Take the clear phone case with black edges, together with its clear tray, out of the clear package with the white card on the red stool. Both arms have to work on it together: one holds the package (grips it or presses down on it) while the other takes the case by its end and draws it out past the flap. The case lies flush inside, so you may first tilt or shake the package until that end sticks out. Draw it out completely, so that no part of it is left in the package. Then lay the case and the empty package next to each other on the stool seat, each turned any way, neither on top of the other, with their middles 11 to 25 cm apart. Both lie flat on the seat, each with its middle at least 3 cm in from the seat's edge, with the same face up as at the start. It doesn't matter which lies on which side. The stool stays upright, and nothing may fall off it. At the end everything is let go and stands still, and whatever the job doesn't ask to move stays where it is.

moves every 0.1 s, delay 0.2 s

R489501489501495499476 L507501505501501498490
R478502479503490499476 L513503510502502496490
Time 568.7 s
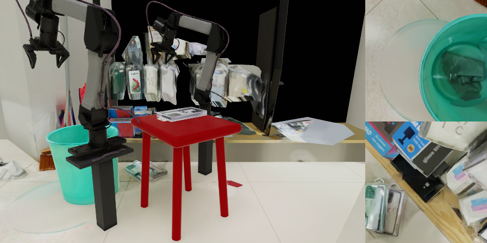C515 R470517616467589531567500574089 L366510503465589528566503575090

R470504471504486498488 L519504515503502494495
R478501484505492499500 L517504512503502494500
R481499484506493501500 L520503511503501493500
R481497480506492503500 L523504511503502492500
R477498471507489503500 L528505514504503491500
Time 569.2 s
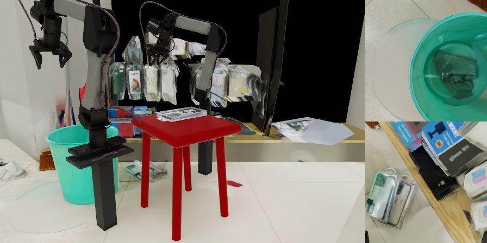C515 R462520605465590525553497585066 L369511507468590530568500574080

R482499480505493502500 L524505509503502492500
R486501480505494502500 L525504508503501492500
R487502476505493502500 L527502508503502491500
R487502466506490503500 L531502511503503490500
R490501476505493503500 L526502507503502492500
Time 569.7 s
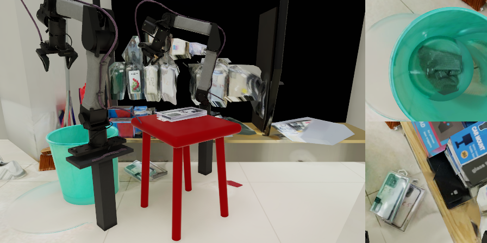C515 R457520594459589522539495592066 L374513511474591533570494572080

R493501477505494504500 L527503506502502491500
R494500475505493505500 L529503506502501491500
R495500465505490505500 L532503508502502490500
R496496475504493505500 L527502505502502491500
R499495477503493506500 L527503504502501491500
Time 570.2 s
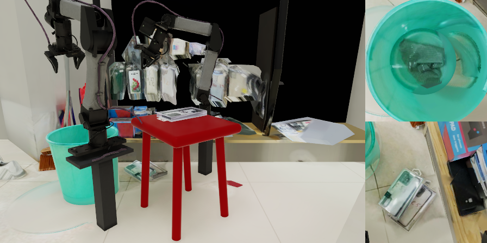C515 R454523577455588517520491598066 L382515516483592536572487569080

R502496474503493507500 L528503504501501490500
R505497465503490507500 L533504507501503489500
R504494475502493507500 L526502504501502491500
R504493478502494507500 L527503503500501491500
R506495476502493507500 L528504503500501490500
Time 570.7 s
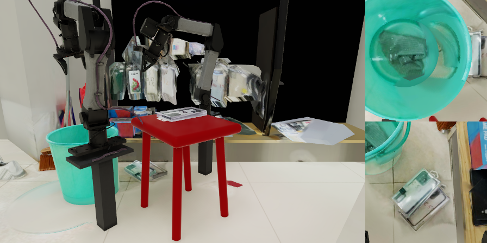C515 R456524564451587511504489599066 L388516520490592537572481567080

R510497467503489508500 L533505504500502489500
R508496476502493507500 L526503501499501490500
R508495478502494507500 L526502501499501490500
R509494476502493508500 L528503501499502490500
R513497469502490508500 L532504503498503489500
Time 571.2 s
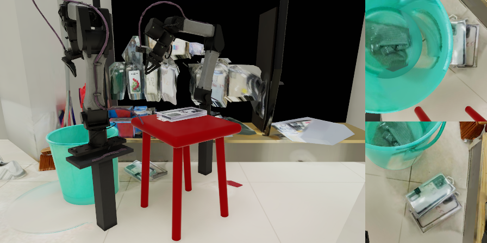C515 R460525550447585504487487598066 L396518523499593537571475565080

R510496479501493507500 L526504501498502490500
R510496480501494507500 L526504500497501490500
R512496478502493507500 L527506501497501489500
R517498470503490507500 L532507502496502488500
R511497479502494507500 L526506500496502490500
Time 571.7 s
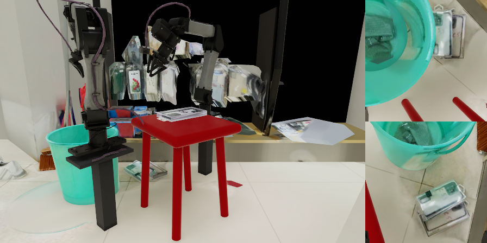C515 R466527539445584498472484595066 L402519526506592538572470563080

R510499481502495507500 L525506500495501490500
R512501478504494507500 L526507500495501489500
R517503471505491507500 L531508501494502488500
R511503478504494506500 L525507499494502490500
R510505479505495506500 L525506499494501490500
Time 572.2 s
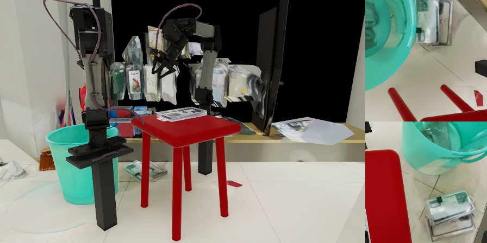C515 R475528527443582490456480588066 L410520528514592535571465562080

R513505478506494507500 L526506498494501490500
R518506471507491508500 L531507499493502489500
R512504479505494507500 L525506498494502491500
R510503480505496508500 L525507498493501491500
R513502478505495509500 L526506497493501491500
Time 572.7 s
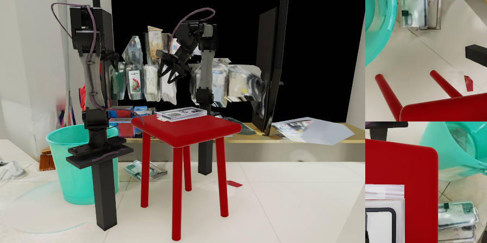C515 R484531516443581486443472577066 L418522530523592531570462561080

R519504471507492510500 L530506498493502490500
R513500477504495509500 L523505497494501491500
R511497478503496510500 L523506498493501492500
R513494475502495511500 L525505498493501492500
R519495469504493512500 L530506499492502491500
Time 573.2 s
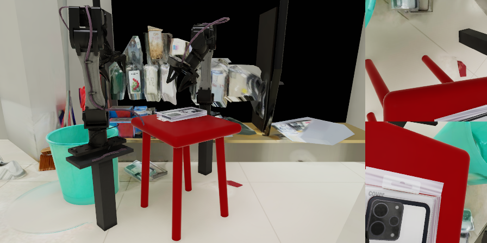C515 R494537507441579487434461565066 L426524531530592526568461562080

R514495475503495510500 L524504498494501492500
R513496478503496511500 L523503498494501492500
R515497479503496512500 L525503498493501492500
R520499474505494514500 L530504499492502492500
R515498480504495512500 L524503499494501493500
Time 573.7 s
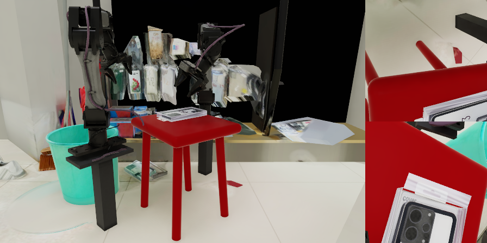C515 R502540498437576484430453554066 L433526531535591520568461562080

R514499482504496513500 L523501499494501493500
R516498482504495514500 L524500500495501493500
R522501477505494515500 L529501500493502493500
R518500483504495513500 L523499500495501494500
R516501485505495513500 L523498500495500494500
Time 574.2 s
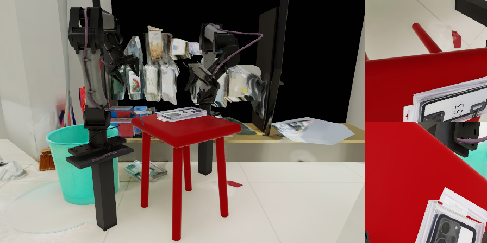C515 R512544488432571481429443542066 L442528531540591511567462564080

R517501486505495515500 L524496501496500494500
R523504482506493516500 L529497500494502493500
R518503488505495514500 L524496501496501494500
R517504490506495515500 L524495501496501494500
R517503490505495516500 L525495500495501494500
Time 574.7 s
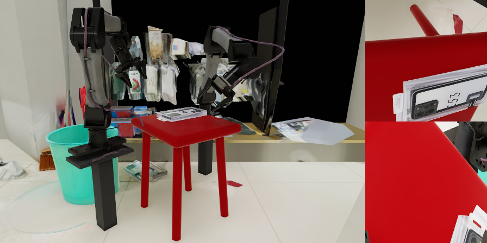C515 R523550480428565477431434530066 L450530531544590503567465565080

R523506486505493518500 L529496499494501494500
R518505492505494516500 L523496500495501495500
R519506493505494516500 L524495499495501495500
R519505492505494517500 L525494499495501495500
R522507489504493518500 L528496498494501495500
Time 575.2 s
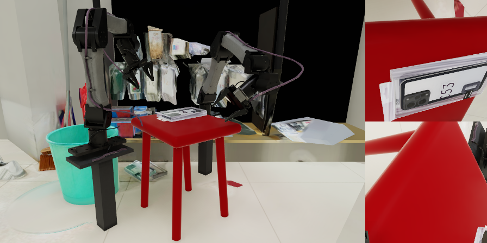C515 R534557475424558473436425519066 L457532531546589497568467566080

R518506493505494517500 L523496497494501495500
R515505497504494516500 L521495498495500495500
R510501497503495515500 L519494498495500496500
R509500497502495514500 L519494498496501496500
R508500497502496514500 L517495498496501496500
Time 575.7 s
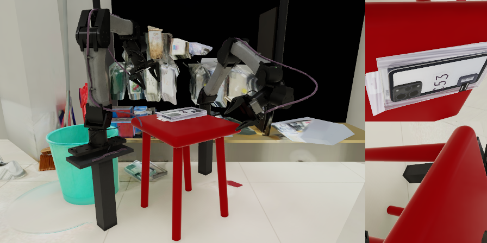C515 R544564471420550468444418510066 L465533530548587491568470567080

R507499498502496513500 L514495497496500496500
R505497499502497512500 L512495498497500497500
R503496500502497511500 L512494498497500497500
R503496499502497511500 L512494499497501497500
R503497499502497511500 L512494499497501497500
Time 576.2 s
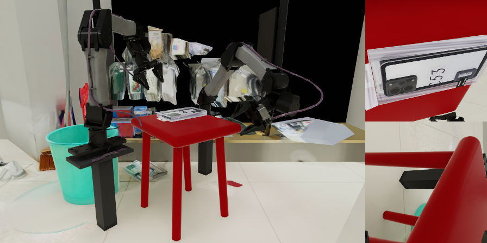C515 R548567470419547465448415507066 L468533529548587488568471568080

R503498499502497511500 L511495498497501496500
R501496500502498511500 L510495497498501497500
R499494500502498510500 L508495498498501497500
R497492500502499509500 L507495498498501497500
R496492501502499509500 L506495498498500497500
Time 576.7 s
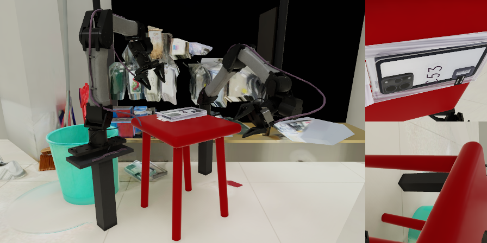C515 R550569469418544463451413505066 L470533530549586487568472568080

R497492501502499509500 L506495498498500497500
R496493501502499509500 L506495498498501497500
R496493501502499509500 L506495498498501497500
R496493502502499509500 L506495498498501497500
R496493502502499509500 L506495498498501497500
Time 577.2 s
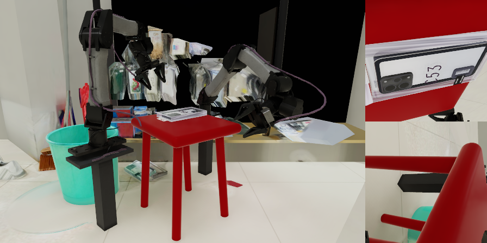C515 R550568469418544463451413505066 L470533530549586487568472568080

R496493502502499509500 L506495498498501497500
R496493502502499509500 L506495498498501497500
R496493502502499508500 L505496499
R497494502502499507500 L503497498
R498495502501499505500 L502498498
R498496501501500504500 L501499498
R498496501501500504500 L500499498
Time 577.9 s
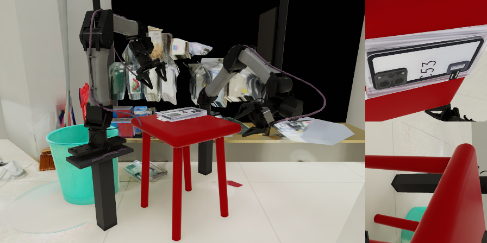C515 R549567469417541463454411504066 L471532530551585486567470568080

R498497501501500504500 L500500497
R498497502501500503500 L500500497
R498497502501500503500 L500500497
R498497502501500503500 L500500497
R498497502502499503500 L500500497
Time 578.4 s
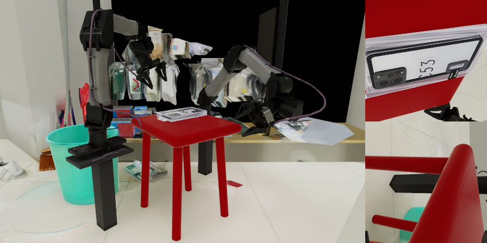C515 R549567469416540463455411505066 L471532530552585486567470568080

R499497502502499503500 L500500498
R498497501502499503500 L499500498
R498497501502499503500 L499500498
R499497502502499503500 L499500498
R499497502502499503500 L499500498
R498497502502500503500 L508505509498501508500
R497496503502500503500 L517510519497503515500
R497496503502500503500 L515511518498503515500
R497496504502500503500 L510522514497502519500
R497496505502500503500 L505527511497501522500
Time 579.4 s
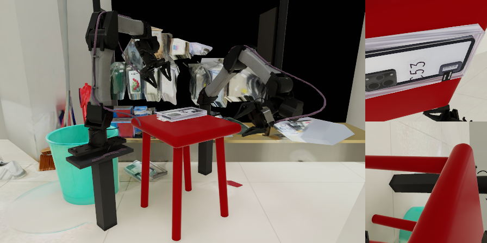C515 R549567469416540463455411504066 L478532534548586484571473565080

R497496505502500503500 L504524512498501521500
R497495505502500503500 L506531509498502521500
R496495506502500503500 L503535505498502523500
R496495506502500503500 L503534505499502522500
R496494507502500503500 L501539500499501518500
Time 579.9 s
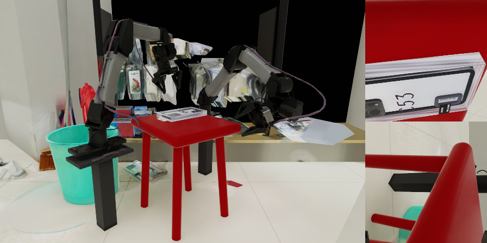C515 R549567469416540464455411504066 L486541540530593480578488561080

R496494507503500503500 L495542497499499513500
R496494508503500503500 L493543496500498510500
R496494507502500503500 L495538498502498507500
R496494507502500503500 L500529500504499504500
R496494506502500503500 L506519495504500503500
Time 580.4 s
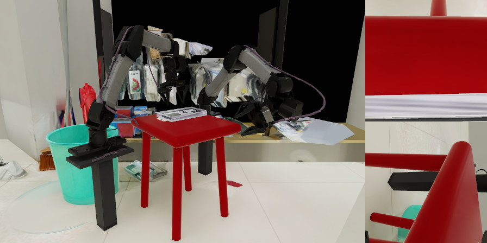C515 R549567470416540464456410504066 L490556537515595474581503559080

R496494506502500503500 L511511490504501503500
R497494506502500503500 L518505482504506503500
R497494506502500503500 L523503477504510503500
R497494505502500503500 L523503476503512503500
R497494505502500502500 L522503475503514503500
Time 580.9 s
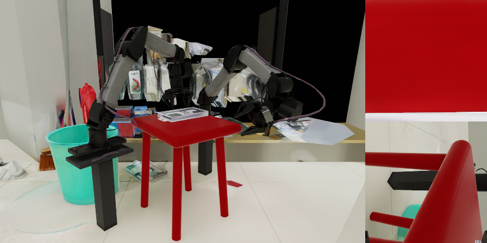C515 R549567470416540464456410504066 L496560532514596475583502555080

R497495504 L522503476503514503500
R497495504 L520504476503514503500
R497495504 L518505473502516504500
R497495504 L517505471502517504500
R497495504 L514505471502517505500
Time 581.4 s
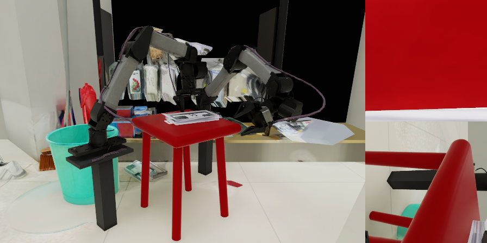C515 R549567470415540465456410504066 L509559520510596475592500539080

R497495504 L510505467502517505500
R497495504 L508505465501517506500
R498495504 L506505467501517506500
R498495503 L505505466502517506500
R498495503 L502505465502518506500
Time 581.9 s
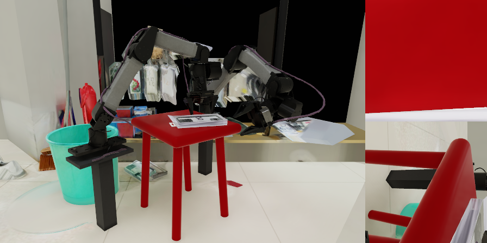C515 R548567471415540465457410503066 L519559506507596474598498518080

R498495503 L500505466502517506500
R498495502 L498505475502514506500
R498495502 L494505485502510506500
R498495502 L491505495502506506500
R498495503 L490505500502504506500
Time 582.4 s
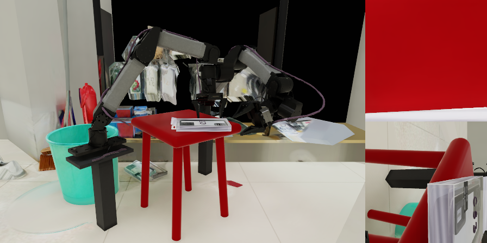C515 R548567471415540465457410503066 L525559491501596473600498497080

R498495502 L490492509503503504500
R498496502 L491479516504503502500
R498496502 L492471521504503501500
R498496502 L482468519501501499500
R498496502 L471469518498499498500
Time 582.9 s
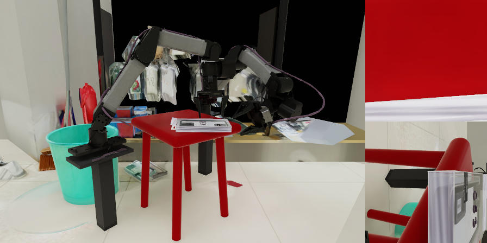C515 R548566471415540465457410503066 L527553492504597475600494494080

R498496502 L464468514496498497500
R498496502 L461459506493498492500
R499495502 L462458500491498490500
R499495501 L464466496490498491500
R500495500 L473478496492499493500
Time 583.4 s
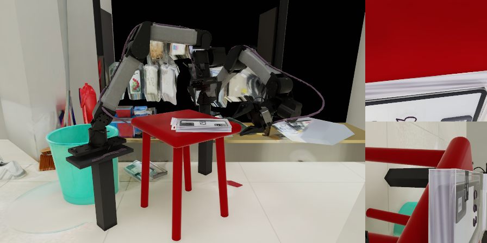C515 R548567472415539465457410502066 L520544497512595471599487499080

R500495500 L476486494492500495500
R500495500 L478489493493500495500
R500495500 L479489495494500494500
R500495500 L481487496496499494500
R500495500 L485487498497500493500
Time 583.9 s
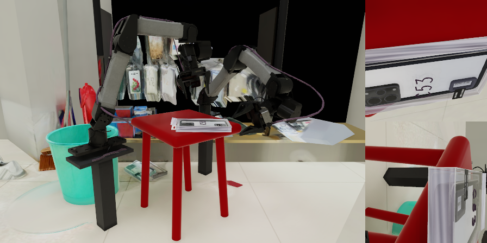C515 R548567472415539466458409501066 L511538496520590461598480504080

R500495500 L487489498498500494500
R500495499 L488491499498500494500
R500496499 L488491499499500494500
R500498500 L489491500499500494500
R500500500 L492492501500500495500
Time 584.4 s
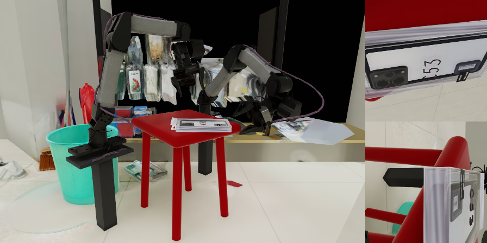C515 R548566472415539465458409502066 L507535495524587456597476507080

L495494502501500496500
L495496502501500497500
L495497502502500497500
L495497502502500497500
L495497502502500497500
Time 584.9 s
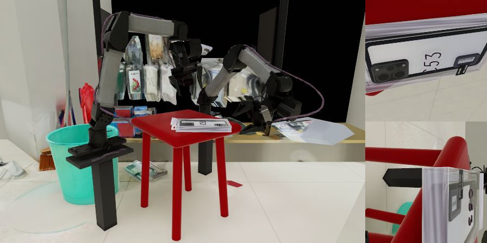C515 R548566472415539465458409502066 L506534494526585455596474508080

L495496502502500497500
L495495502502500497500
L495495502502500497500
L495495502502500497500
L495495502502500497500
L495495502502500497500
L496496502502500497500
L498498502
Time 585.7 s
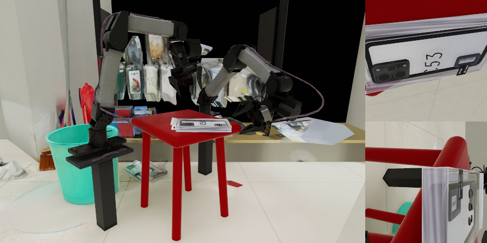C515 R548566472415539465458409502066 L505534494527585455596474508080

hold
L501502501
L500502501
L500502501
L500502501
L500502501
L500502501
L500502501
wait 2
R486502495499496504500 L500501501500501500490
R472505492498492508500 L500501500500501500490
R465507486497489510500 L500501500500500500495
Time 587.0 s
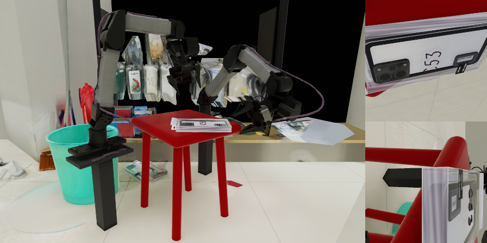C515 R547566472415538465459409501066 L504533495529585456596471508075

R467502474494491506494 L495497510500497498500
R472501467494494504494 L490493520500493496500
R484499470496497503466 L485488527501491493500
R493498477497497502469 L482485527502490492500
R500494484498498501464 L482484524502491492500
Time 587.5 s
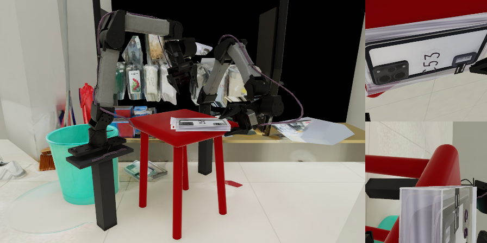C515 R534568471415532457466406498053 L502533499533584457594470512071

R502495488498498499477 L482485522502492492500
R502495490498498496480 L482487521502492492500
R503497490499498493483 L480488520502492492500
R501494490499497492485 L480487519502492492500
R500490490499497491486 L480486519503491491500
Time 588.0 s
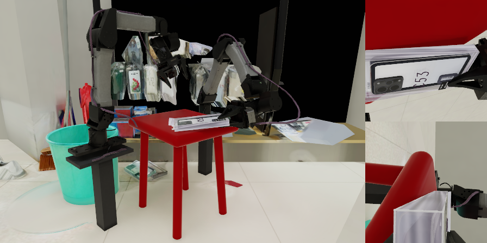C515 R531561469413523457475403500023 L492527510548581466588460527071

R498482490500497491487 L479487517503491491500
R497476491500498492488 L479488516503492492500
R496477498500493489490 L479487515503492492500
R497477505500489487490 L479488514503492492500
R496479511501486484490 L478489512503492492500
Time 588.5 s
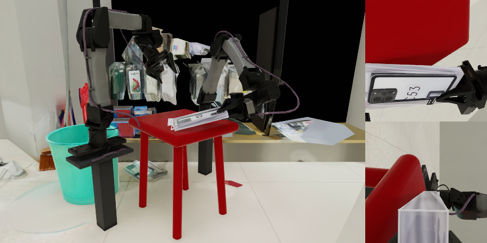C515 R530555468415527455469405500021 L482523517559577476579451537071

R498480507500484483490 L478488511504492492500
R503480503500483482490 L479488510504492492500
R506480503501482482490 L479488509504492492500
R513477503501483483490 L479489507504492492500
R517476504502484485490 L479489507504492492500
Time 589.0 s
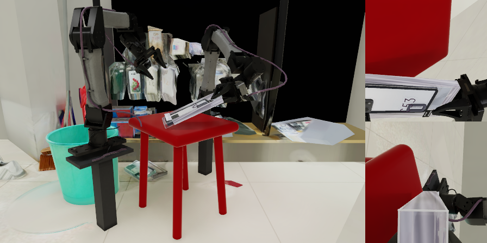C515 R527544478429543445453412492021 L470519522569572490567442547071

R525486503503487492490 L479490505504492492500
R532494501503491498490 L479490505505492492500
R536502498500493503490 L480490503505492492500
R536505496497496506490 L481490503505492492500
R527519494494499510490 L484490502504493493500
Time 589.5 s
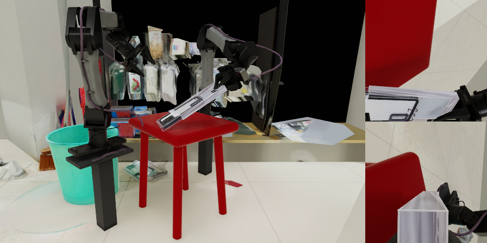C515 R534538483440549437448416483021 L459517524575566505554435553071

R519534493494501514490 L486492502504494494500
R515542493493501515490 L489493501503495494500
R513538490491501517490 L487494500503494494500
R512535488489499518490 L484492500504492493500
R510519487488499520490 L482492499505491493500
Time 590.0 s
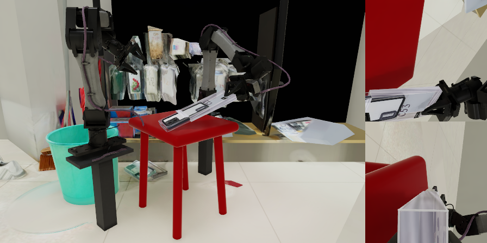C515 R540546485433537435464408485021 L452515525577561517544429555071

R509500486487499521490 L483492499505492493500
R500474489485501512490 L487492499505493494500
R490458495484503505490 L489493499504495494500
R481452502485504501490 L491494498503495494500
R483458501487503498490 L495495499502497495500
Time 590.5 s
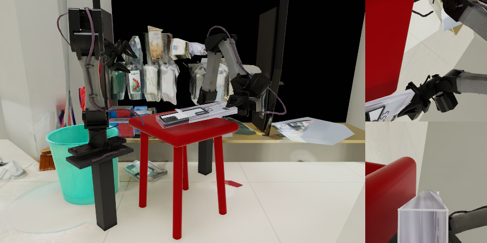C515 R539554484428515432489401489021 L444513525577555532531423556071

R480458504487504496490 L495496498502497495500
R479463506490503497490 L494495498503497495500
R475464510491503497490 L491495498503495495500
R481471507492502497490 L495496498502497496500
R481472508491502497490 L496496497502497496500
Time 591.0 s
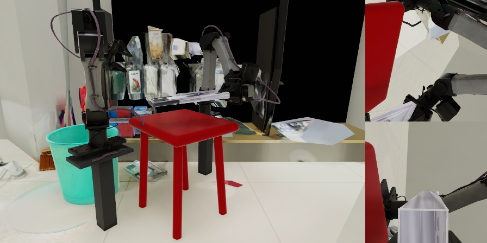C515 R530538489424507436489401502021 L439512524576550541523420555071

R480475511492501498490 L495496498502497495500
R475472515492502498490 L492496498502495495500
R482473510491501498490 L495496498502497495500
R484473510491500498490 L496496497502497495500
R482477513492500499490 L495495497502496495500
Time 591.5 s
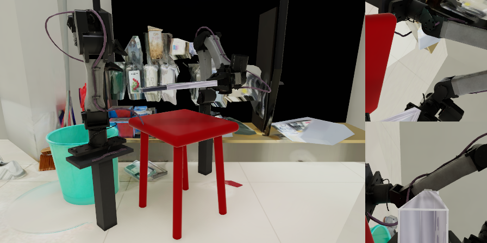C515 R520528496420504441487401511021 L435512524574546549517417553071

R477474518491501499490 L493495497502495495500
R483476512491500499490 L496496497502497495500
R485477512491499499490 L496496497502497495500
R484479515492499500490 L495497497502496494500
R480477521491500500490 L493496496502495494500
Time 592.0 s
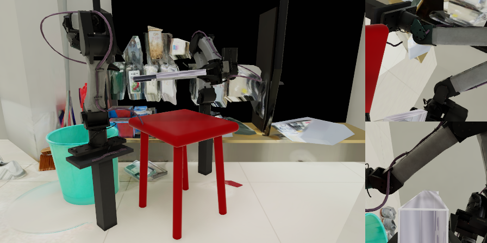C515 R512522505416501445487403518021 L432511523572543555512415551071

R485479515492499501490 L497496496501497495500
R487482515493499502490 L497496497502497495500
R486484517494499503490 L496496497502496494500
R484481522491500502490 L494496497502495494500
R488480516491498502490 L496495497502496494500
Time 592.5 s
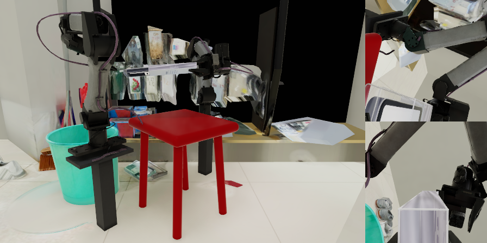C515 R504517516413498451488404526021 L428511523568539562506413549071

R492483512492497503490 L498496497502498495500
R494487508494497504490 L499496497501498495500
R495488507494497504490 L499497498501498495500
R497486505494496504490 L500497498501498495500
R498485503493495504490 L500497498501499495500
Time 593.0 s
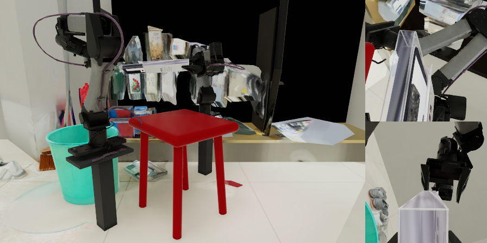C515 R497514527409495458489407534021 L425510522565536567501411546071

R499486500494495504490 L500496499501499495500
R500486498495495504490 L500497499501499495500
R501486497495494504490 L501497499500500495500
R501487497495494504490 L501497499500500496500
R501488497496494505490 L501497499500500496500
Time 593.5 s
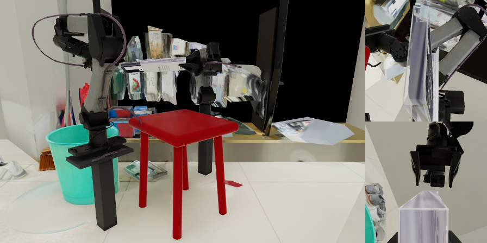C515 R495512532408493461490408539021 L424510522563533570498410544071

R502490494497494505490 L501497499500500496500
R504490490499494505490 L502497499500500496500
R505489489498493505490 L502498499499500496500
R505489489498493505490 L503498499499500496500
R505489489498493505490 L503498499499500496500
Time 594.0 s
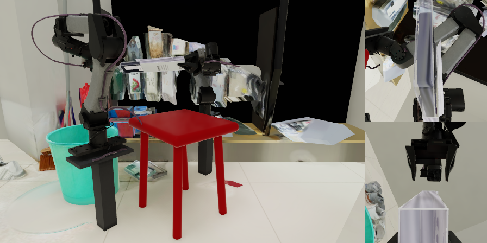C515 R493512535408492463491409541021 L424510522563533571498410543071

R505489489497493504490 L503498499499500495500
R505488489497493504490 L502498499499500495500
R505488489497493504490 L502498499499500495500
R505488489497493504490 L502498500499500495500
R505488489497493504490 L502498500499501495500
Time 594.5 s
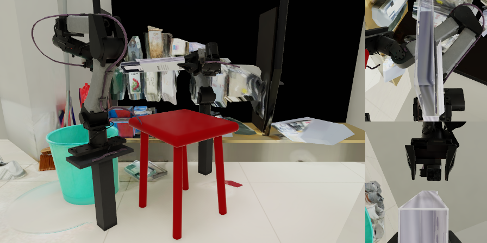C515 R493512535408492463491409540021 L424510521562533571498410543071

R505488489497493504490 L502498500499501496500
R505488489497493504490 L502498500499501496500
R505488489497493504490 L502498500499501495500
R505489489497493504490 L502498500499501495500
R504490491497495503490 L502498499498501495500
R503492493498496503490 L502498500498500495500
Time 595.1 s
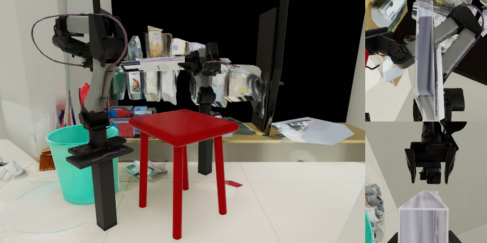C515 R494511534408491461491409541021 L424510521562532571498410543071

R502493495498497502490 L502498500498500495500
R502494496498497502490 L501498500498500495500
R502494497498498501490 L501498500498500496500
R502495497498498501490 L501498500499500496500
R502495497 L502498500499500496500
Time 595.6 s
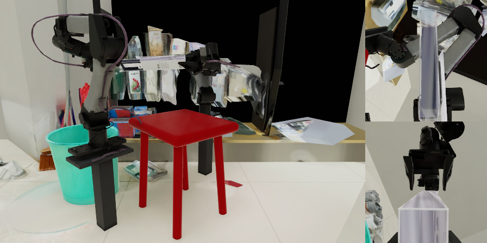C515 R494510532410489459492409541021 L424510521563532571498410543071

R502495497 L502498500498500496500
R502496497 L502498500498500496500
R502496496 L502498500499501496500
R502496496 L501498500499501496500
R502496496 L502498500499501496500
R502496497 L502498500498500496500
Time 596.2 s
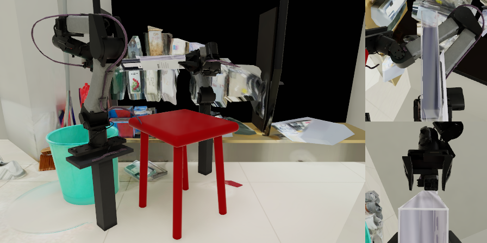C515 R494510533410489459492409542021 L424510521563532571498410543071

R502496497 L501498501498500495500
R502496497 L510503512498500495479
R502496497 L519507523499500496479
R502496497 L522508529500500497490
R502496497 L516504537501496499500
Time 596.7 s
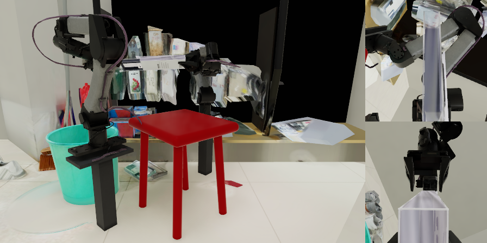C515 R494510532410489459492409542021 L428513522566532568496411545050

R502496497 L510504546501492500500
R502496497 L510504546501492500500
R502497497 L505500542502491500495
R501497497 L501497537503490500495
R501497497 L497496528503491500460
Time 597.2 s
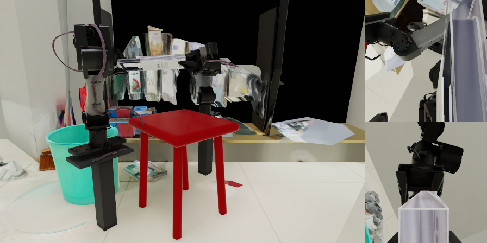C515 R494510532410489459492410542021 L439518531568532566498411546048

R501497498 L495496520503493501460
R501497498 L494497514502495501475
R502496498 L496502511499496500486
R502496498 L496502510500496501486
R502496498 L496502510500496501486
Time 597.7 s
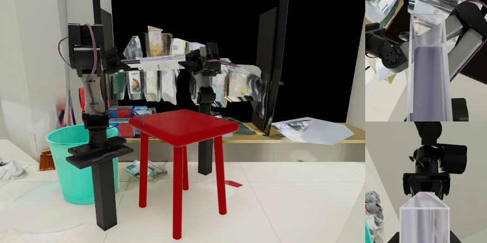C515 R494510532409489459492410542021 L439516535565530569496410543014

R501496498 L496502510500496501490
R502496498 L496503510500496501490
R502496497 L496502510500496501490
R502496497 L496502510500497501490
R502496497 L487503510499497501490
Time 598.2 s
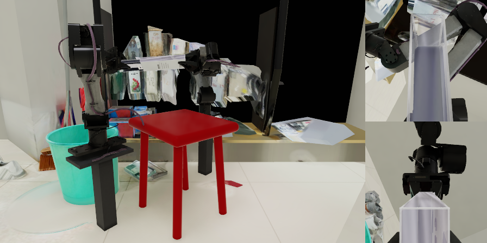C515 R494510532409489459492410542021 L440516536565530570495410543014

R502496497 L478504510500497501490
R502496497 L465504509500497502490
R502496496500497501490 L457504508500498502490
R503496496500497502490 L464501507500498503490
R503496495500496502490 L463501506500499503490
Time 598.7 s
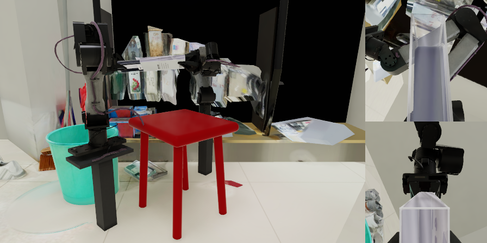C515 R494510533409489460492410543021 L434518536565529570493410543014

R504495493500495502490 L460502505500499504490
R505496493501495503490 L461503504499498504490
R506495492501494503490 L463502504499499503490
R507495490500493503490 L467502502500500503490
R506495491500493503490 L469502502
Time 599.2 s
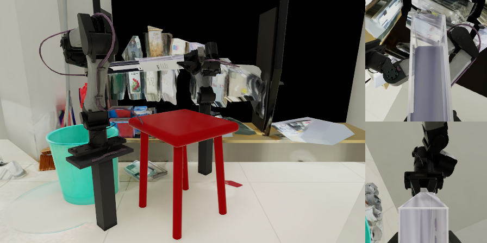C515 R493510534408490463493410543021 L417519539564529571492410544014

R504497494500496502490 L479501500
R503498496 L487497499501504500490
R502499497 L490495499501504499490
R502499498 L491494499501503498490
R502499498 L493495500501502497490
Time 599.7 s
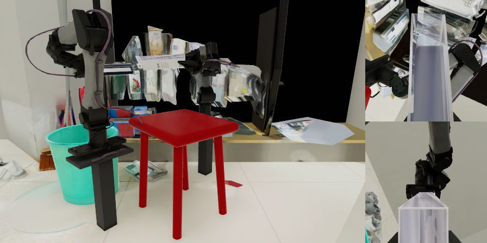C515 R494509532410488459493410542021 L406522539561533572495410544015

R502499498 L494495500501502497490
R502499498 L494494501501502497490
R502499498 L492494502501502496490
R502499498 L493494502501502496490
R502500498 L496494501500501496490
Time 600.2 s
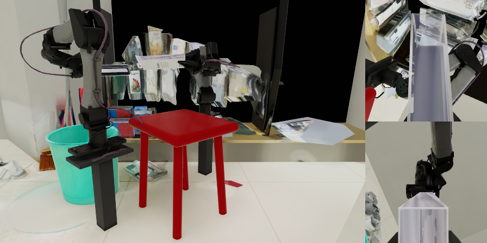C515 R494509532410488459493410542021 L402522539561533572497410544015

R501500498 L499494501500501496490
L501493501500501496490
L500493502500501496490
L500493502500501496490
L499494503500501496490
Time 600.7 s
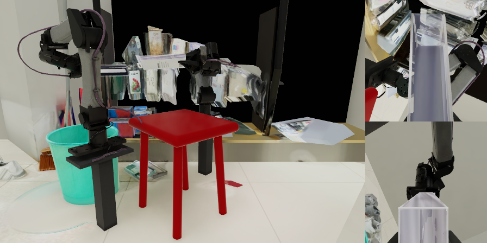C515 R494509532410487458493410542021 L401522539562533571498410544015

L500495503500501495490
L499495503500500495490
L499495503500500495490
L500495503500500495490
L500494503500500495490
L499494503500500495490
L499495503500500495490
L500495503500500495490
L500495503500500495490
L499495503500500495490
L500494503500500495490
L500494503500500495490
L499495503500500495490
L500495503500500495490
L500495503500500495490
L499495503500500495490
L500495503500500495490
L499495503500500495490
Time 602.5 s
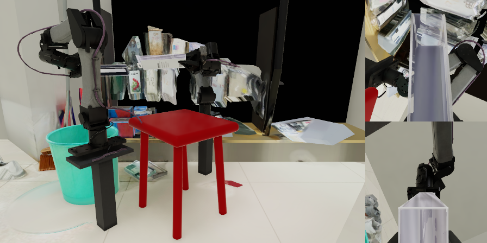C515 R494509532410487458493410543021 L401522539562533571498410544015

L499494503500500495490
R503501493502498500490 L502496505500502496490
R505502486503496500490 L504497507501503496490
R508503478505494500490 L512502513502507498490
R511502472505493500490 L519507519504511499490
R513501469505492500490 L529512525505515501490
R515501467504491500490 L532516528506516501490
R511499478502493500490 L523513521505511500490
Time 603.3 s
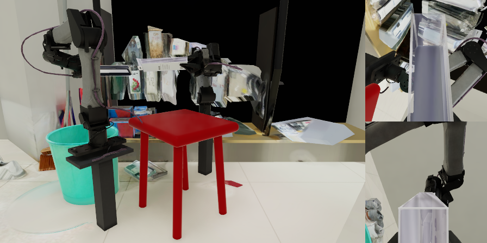C515 R497512524413490452491407535021 L406523542567533566504409542015

R512498479501493499490 L523512521505510500490
R513499478502493499490 L527513521506511500490
R513498479501494499490 L529512521505512500490
R514502478502494499490 L533513520505513500490
R515505478503494499490 L534514520506513500490
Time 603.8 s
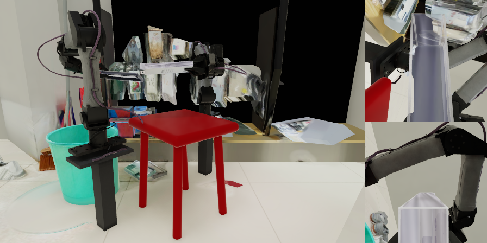C515 R501515515418493444489405528021 L416528549575533557514407535015

R515503478502494498490 L537516518506514500490
R516502478501494498490 L540516517506515500490
R516505479502494498490 L540515516507514500490
R517507479502494498490 L542514514507514500490
R512502485500496498490 L530511511505510499490
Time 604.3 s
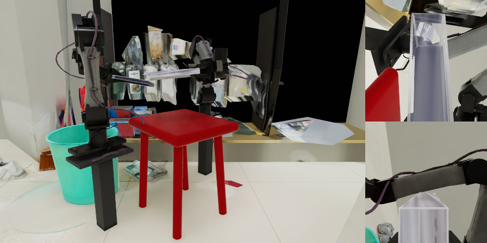C515 R507522505423499436487403518021 L430533554584532545523406524015

R512502486500496498490 L531510510505510499490
R513504486501496497490 L535511508506511499490
R516507483502495497490 L544514506506514499490
R513505486501497498490 L536512505505512499490
R513507487501497498490 L534511504505511499490
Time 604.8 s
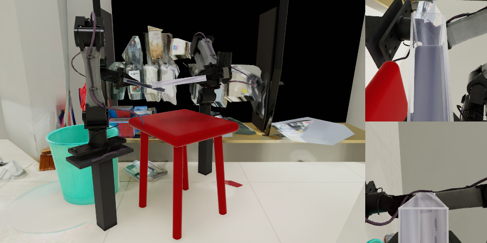C515 R513528499428504430484402511021 L444537557589530533528405512015

R514508487501497498490 L536511501506512499490
R516509485501496498490 L544513498506514498490
R513504488500498498490 L537512499504511498490
R513504489500498497490 L535511497505511498490
R514505489499498497490 L537509496506511498490
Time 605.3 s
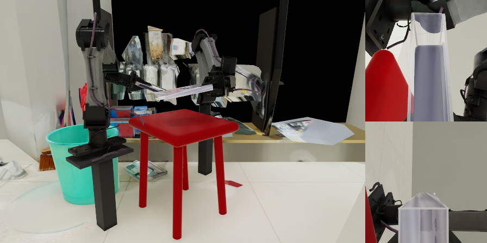C515 R518536494434510426483401502021 L459541556594529520529404500015

R516510487501497497490 L543511492507514498490
R511507491 L533510494504510498490
R511505491500499498490 L532510493504510498490
R512506491500499498490 L534510490505511497490
R514510490501498498490 L538511487505512497490
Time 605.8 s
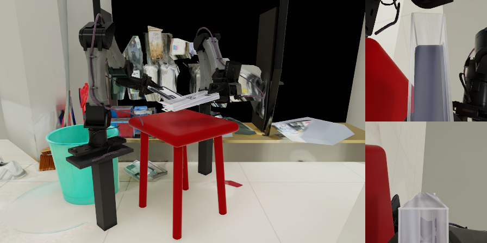C515 R524543490438516423481402495021 L473544553596527508528405489015

R515512491502498498490 L541512482505514497490
R515512491501498498490 L540510481506514497490
R512507492 L532507485505511497490
R508504494499500498490 L531507483505511496490
R506498494498501498490 L530508481505511496490
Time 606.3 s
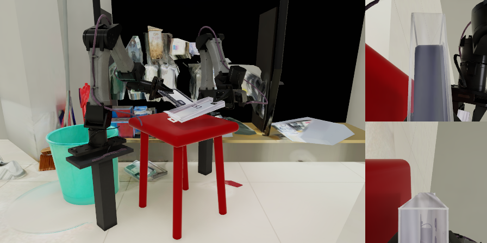C515 R529552487443521421481403488021 L486547547597525495524405478015

R504499495497502498490 L524513486503508497490
R503504495497502499490 L515516492502506498490
R501505497497502499490 L507515500500503498490
R500500497495502499490 L505513501
R499498498498502498540 L505510500500502500540
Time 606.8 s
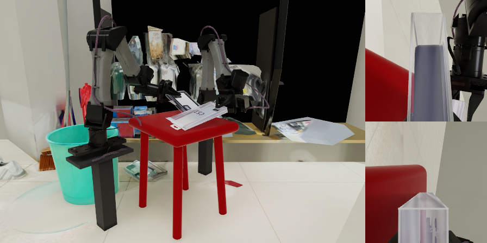C515 R531557486444524421480403485021 L494551541596524487519406472015

R499497499500503498540 L504508499499502503540
R497497499504503496540 L505507499498501507540
R496495498507504495521 L505507499497501511527
R495493496511505493512 L507507501497501517521
R492497498516506491500 L507509500496501522508
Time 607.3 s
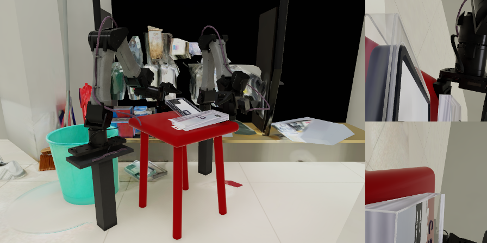C515 R532558486445528421477404482072 L494553541596526486521406473066

R489500500520506491500 L507511497495501525500
R488501503522506491500 L505514494493500528500
R490503506523505491500 L501518494491500529500
R493505509523505491500 L498519497491500530500
R497507511524505491500 L495521505490500531500
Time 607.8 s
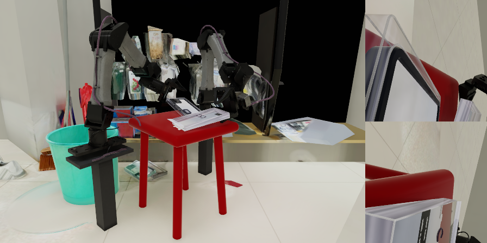C515 R532557482448549430464413466079 L497551542587546484542413474080

R500511513526505492500 L492523510490500532500
R509511518520504496500 L488521520491500524500
R515509523514504499500 L484518526493501517500
R514505523509503502500 L484516521494501511500
R517485518505502503500 L483499520495501508500
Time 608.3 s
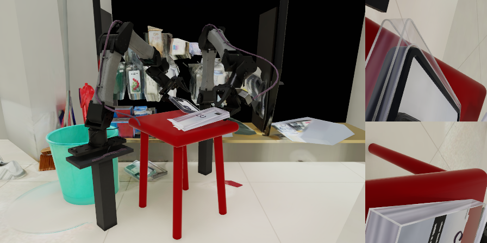C515 R535558484454570446452429449079 L497551549571568482564427478080

R515465514502503503500 L484480517495501506500
R513445512500504504500 L488459517496502505500
R509434514500504505500 L488450512495501504500
R498451514501504507500 L489471500492501505500
R489472514503504508500 L491496490489501506500
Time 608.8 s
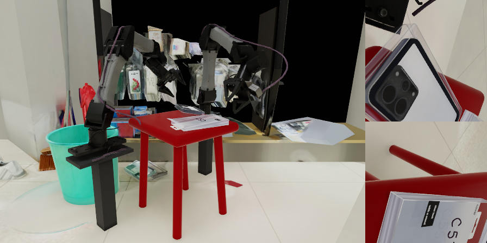C515 R546550488458574448450433445079 L493540561569571485567429476080

R484490514504504509500 L494516486487501507500
R485491511502503508500 L497519491490501506500
R488489505499503507500 L498515496493501504500
R489488503498503507500 L499512498495501504500
R490488503498502507500 L499512498495501503500
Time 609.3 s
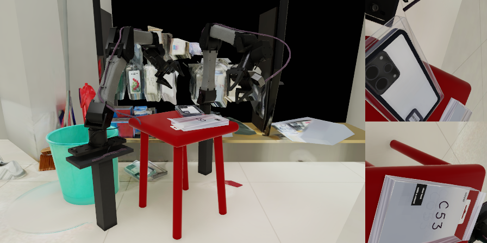C515 R547543491456576451449434444079 L491533561568571481568430479080

R490488503498502507500 L500512499496501503500
R490487502498502506500 L500511500496500503500
R490488502498502506500 L500512500496500503500
R490488502498502506500 L500512500496500503500
R490487502498502506500 L500512500496500503500
R490488502498502506500 L500512500496500503500
R490488502498502506500 L500512500496500503500
R490487502498502506500 L500511500496500503500
R490487502498502506500 L500508499497500503500
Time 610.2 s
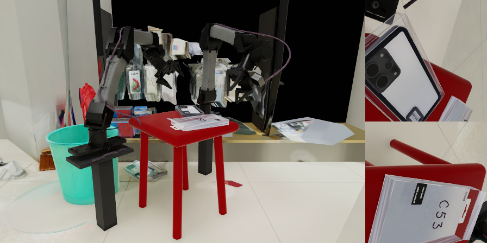C515 R547543491456575451449434444079 L491534560567571480568430480080

R490488502498502506500 L500502499
R490487502498502506500 L500498499
R490487502498502506500 L500497499
R490487502498502506500 L501497499
R490487502498502506500 L501497499
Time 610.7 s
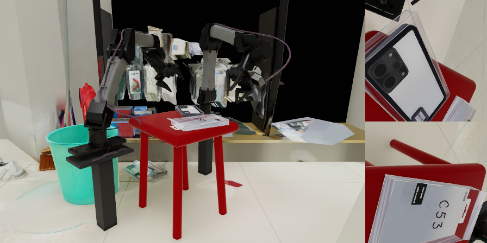C515 R547543491456575451449434444079 L491537560566572478570431481080

R490487502498502506500 L501497499
R492488501498502506500 L500497500
R492488500497502505500 L500497500
R493488500497502505500 L501498499
R494489500497501504500 L501499499
R494489500497501504500
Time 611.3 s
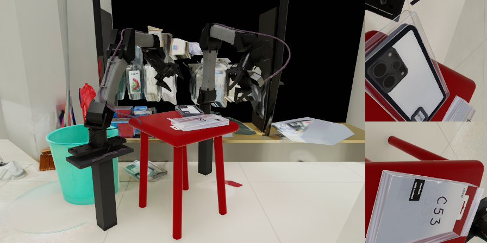C515 R546543492455575452450434444079 L491537560566572479570431481080

R494490500498501504500
R493490501498501504500
R493490501498501504500
R494490501498501504500
R494490501498501504500
R493490501498501504500
R494490501498501504500
R494490501498501504500
R494490501498501504500
R494490501498501504500
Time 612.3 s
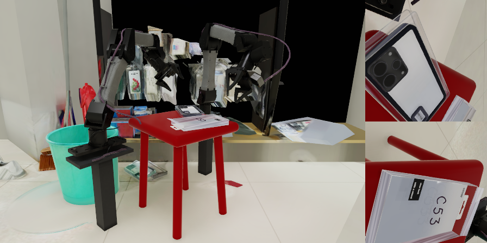C515 R546543492454575452450434445079 L491536560565573479570431481080

done
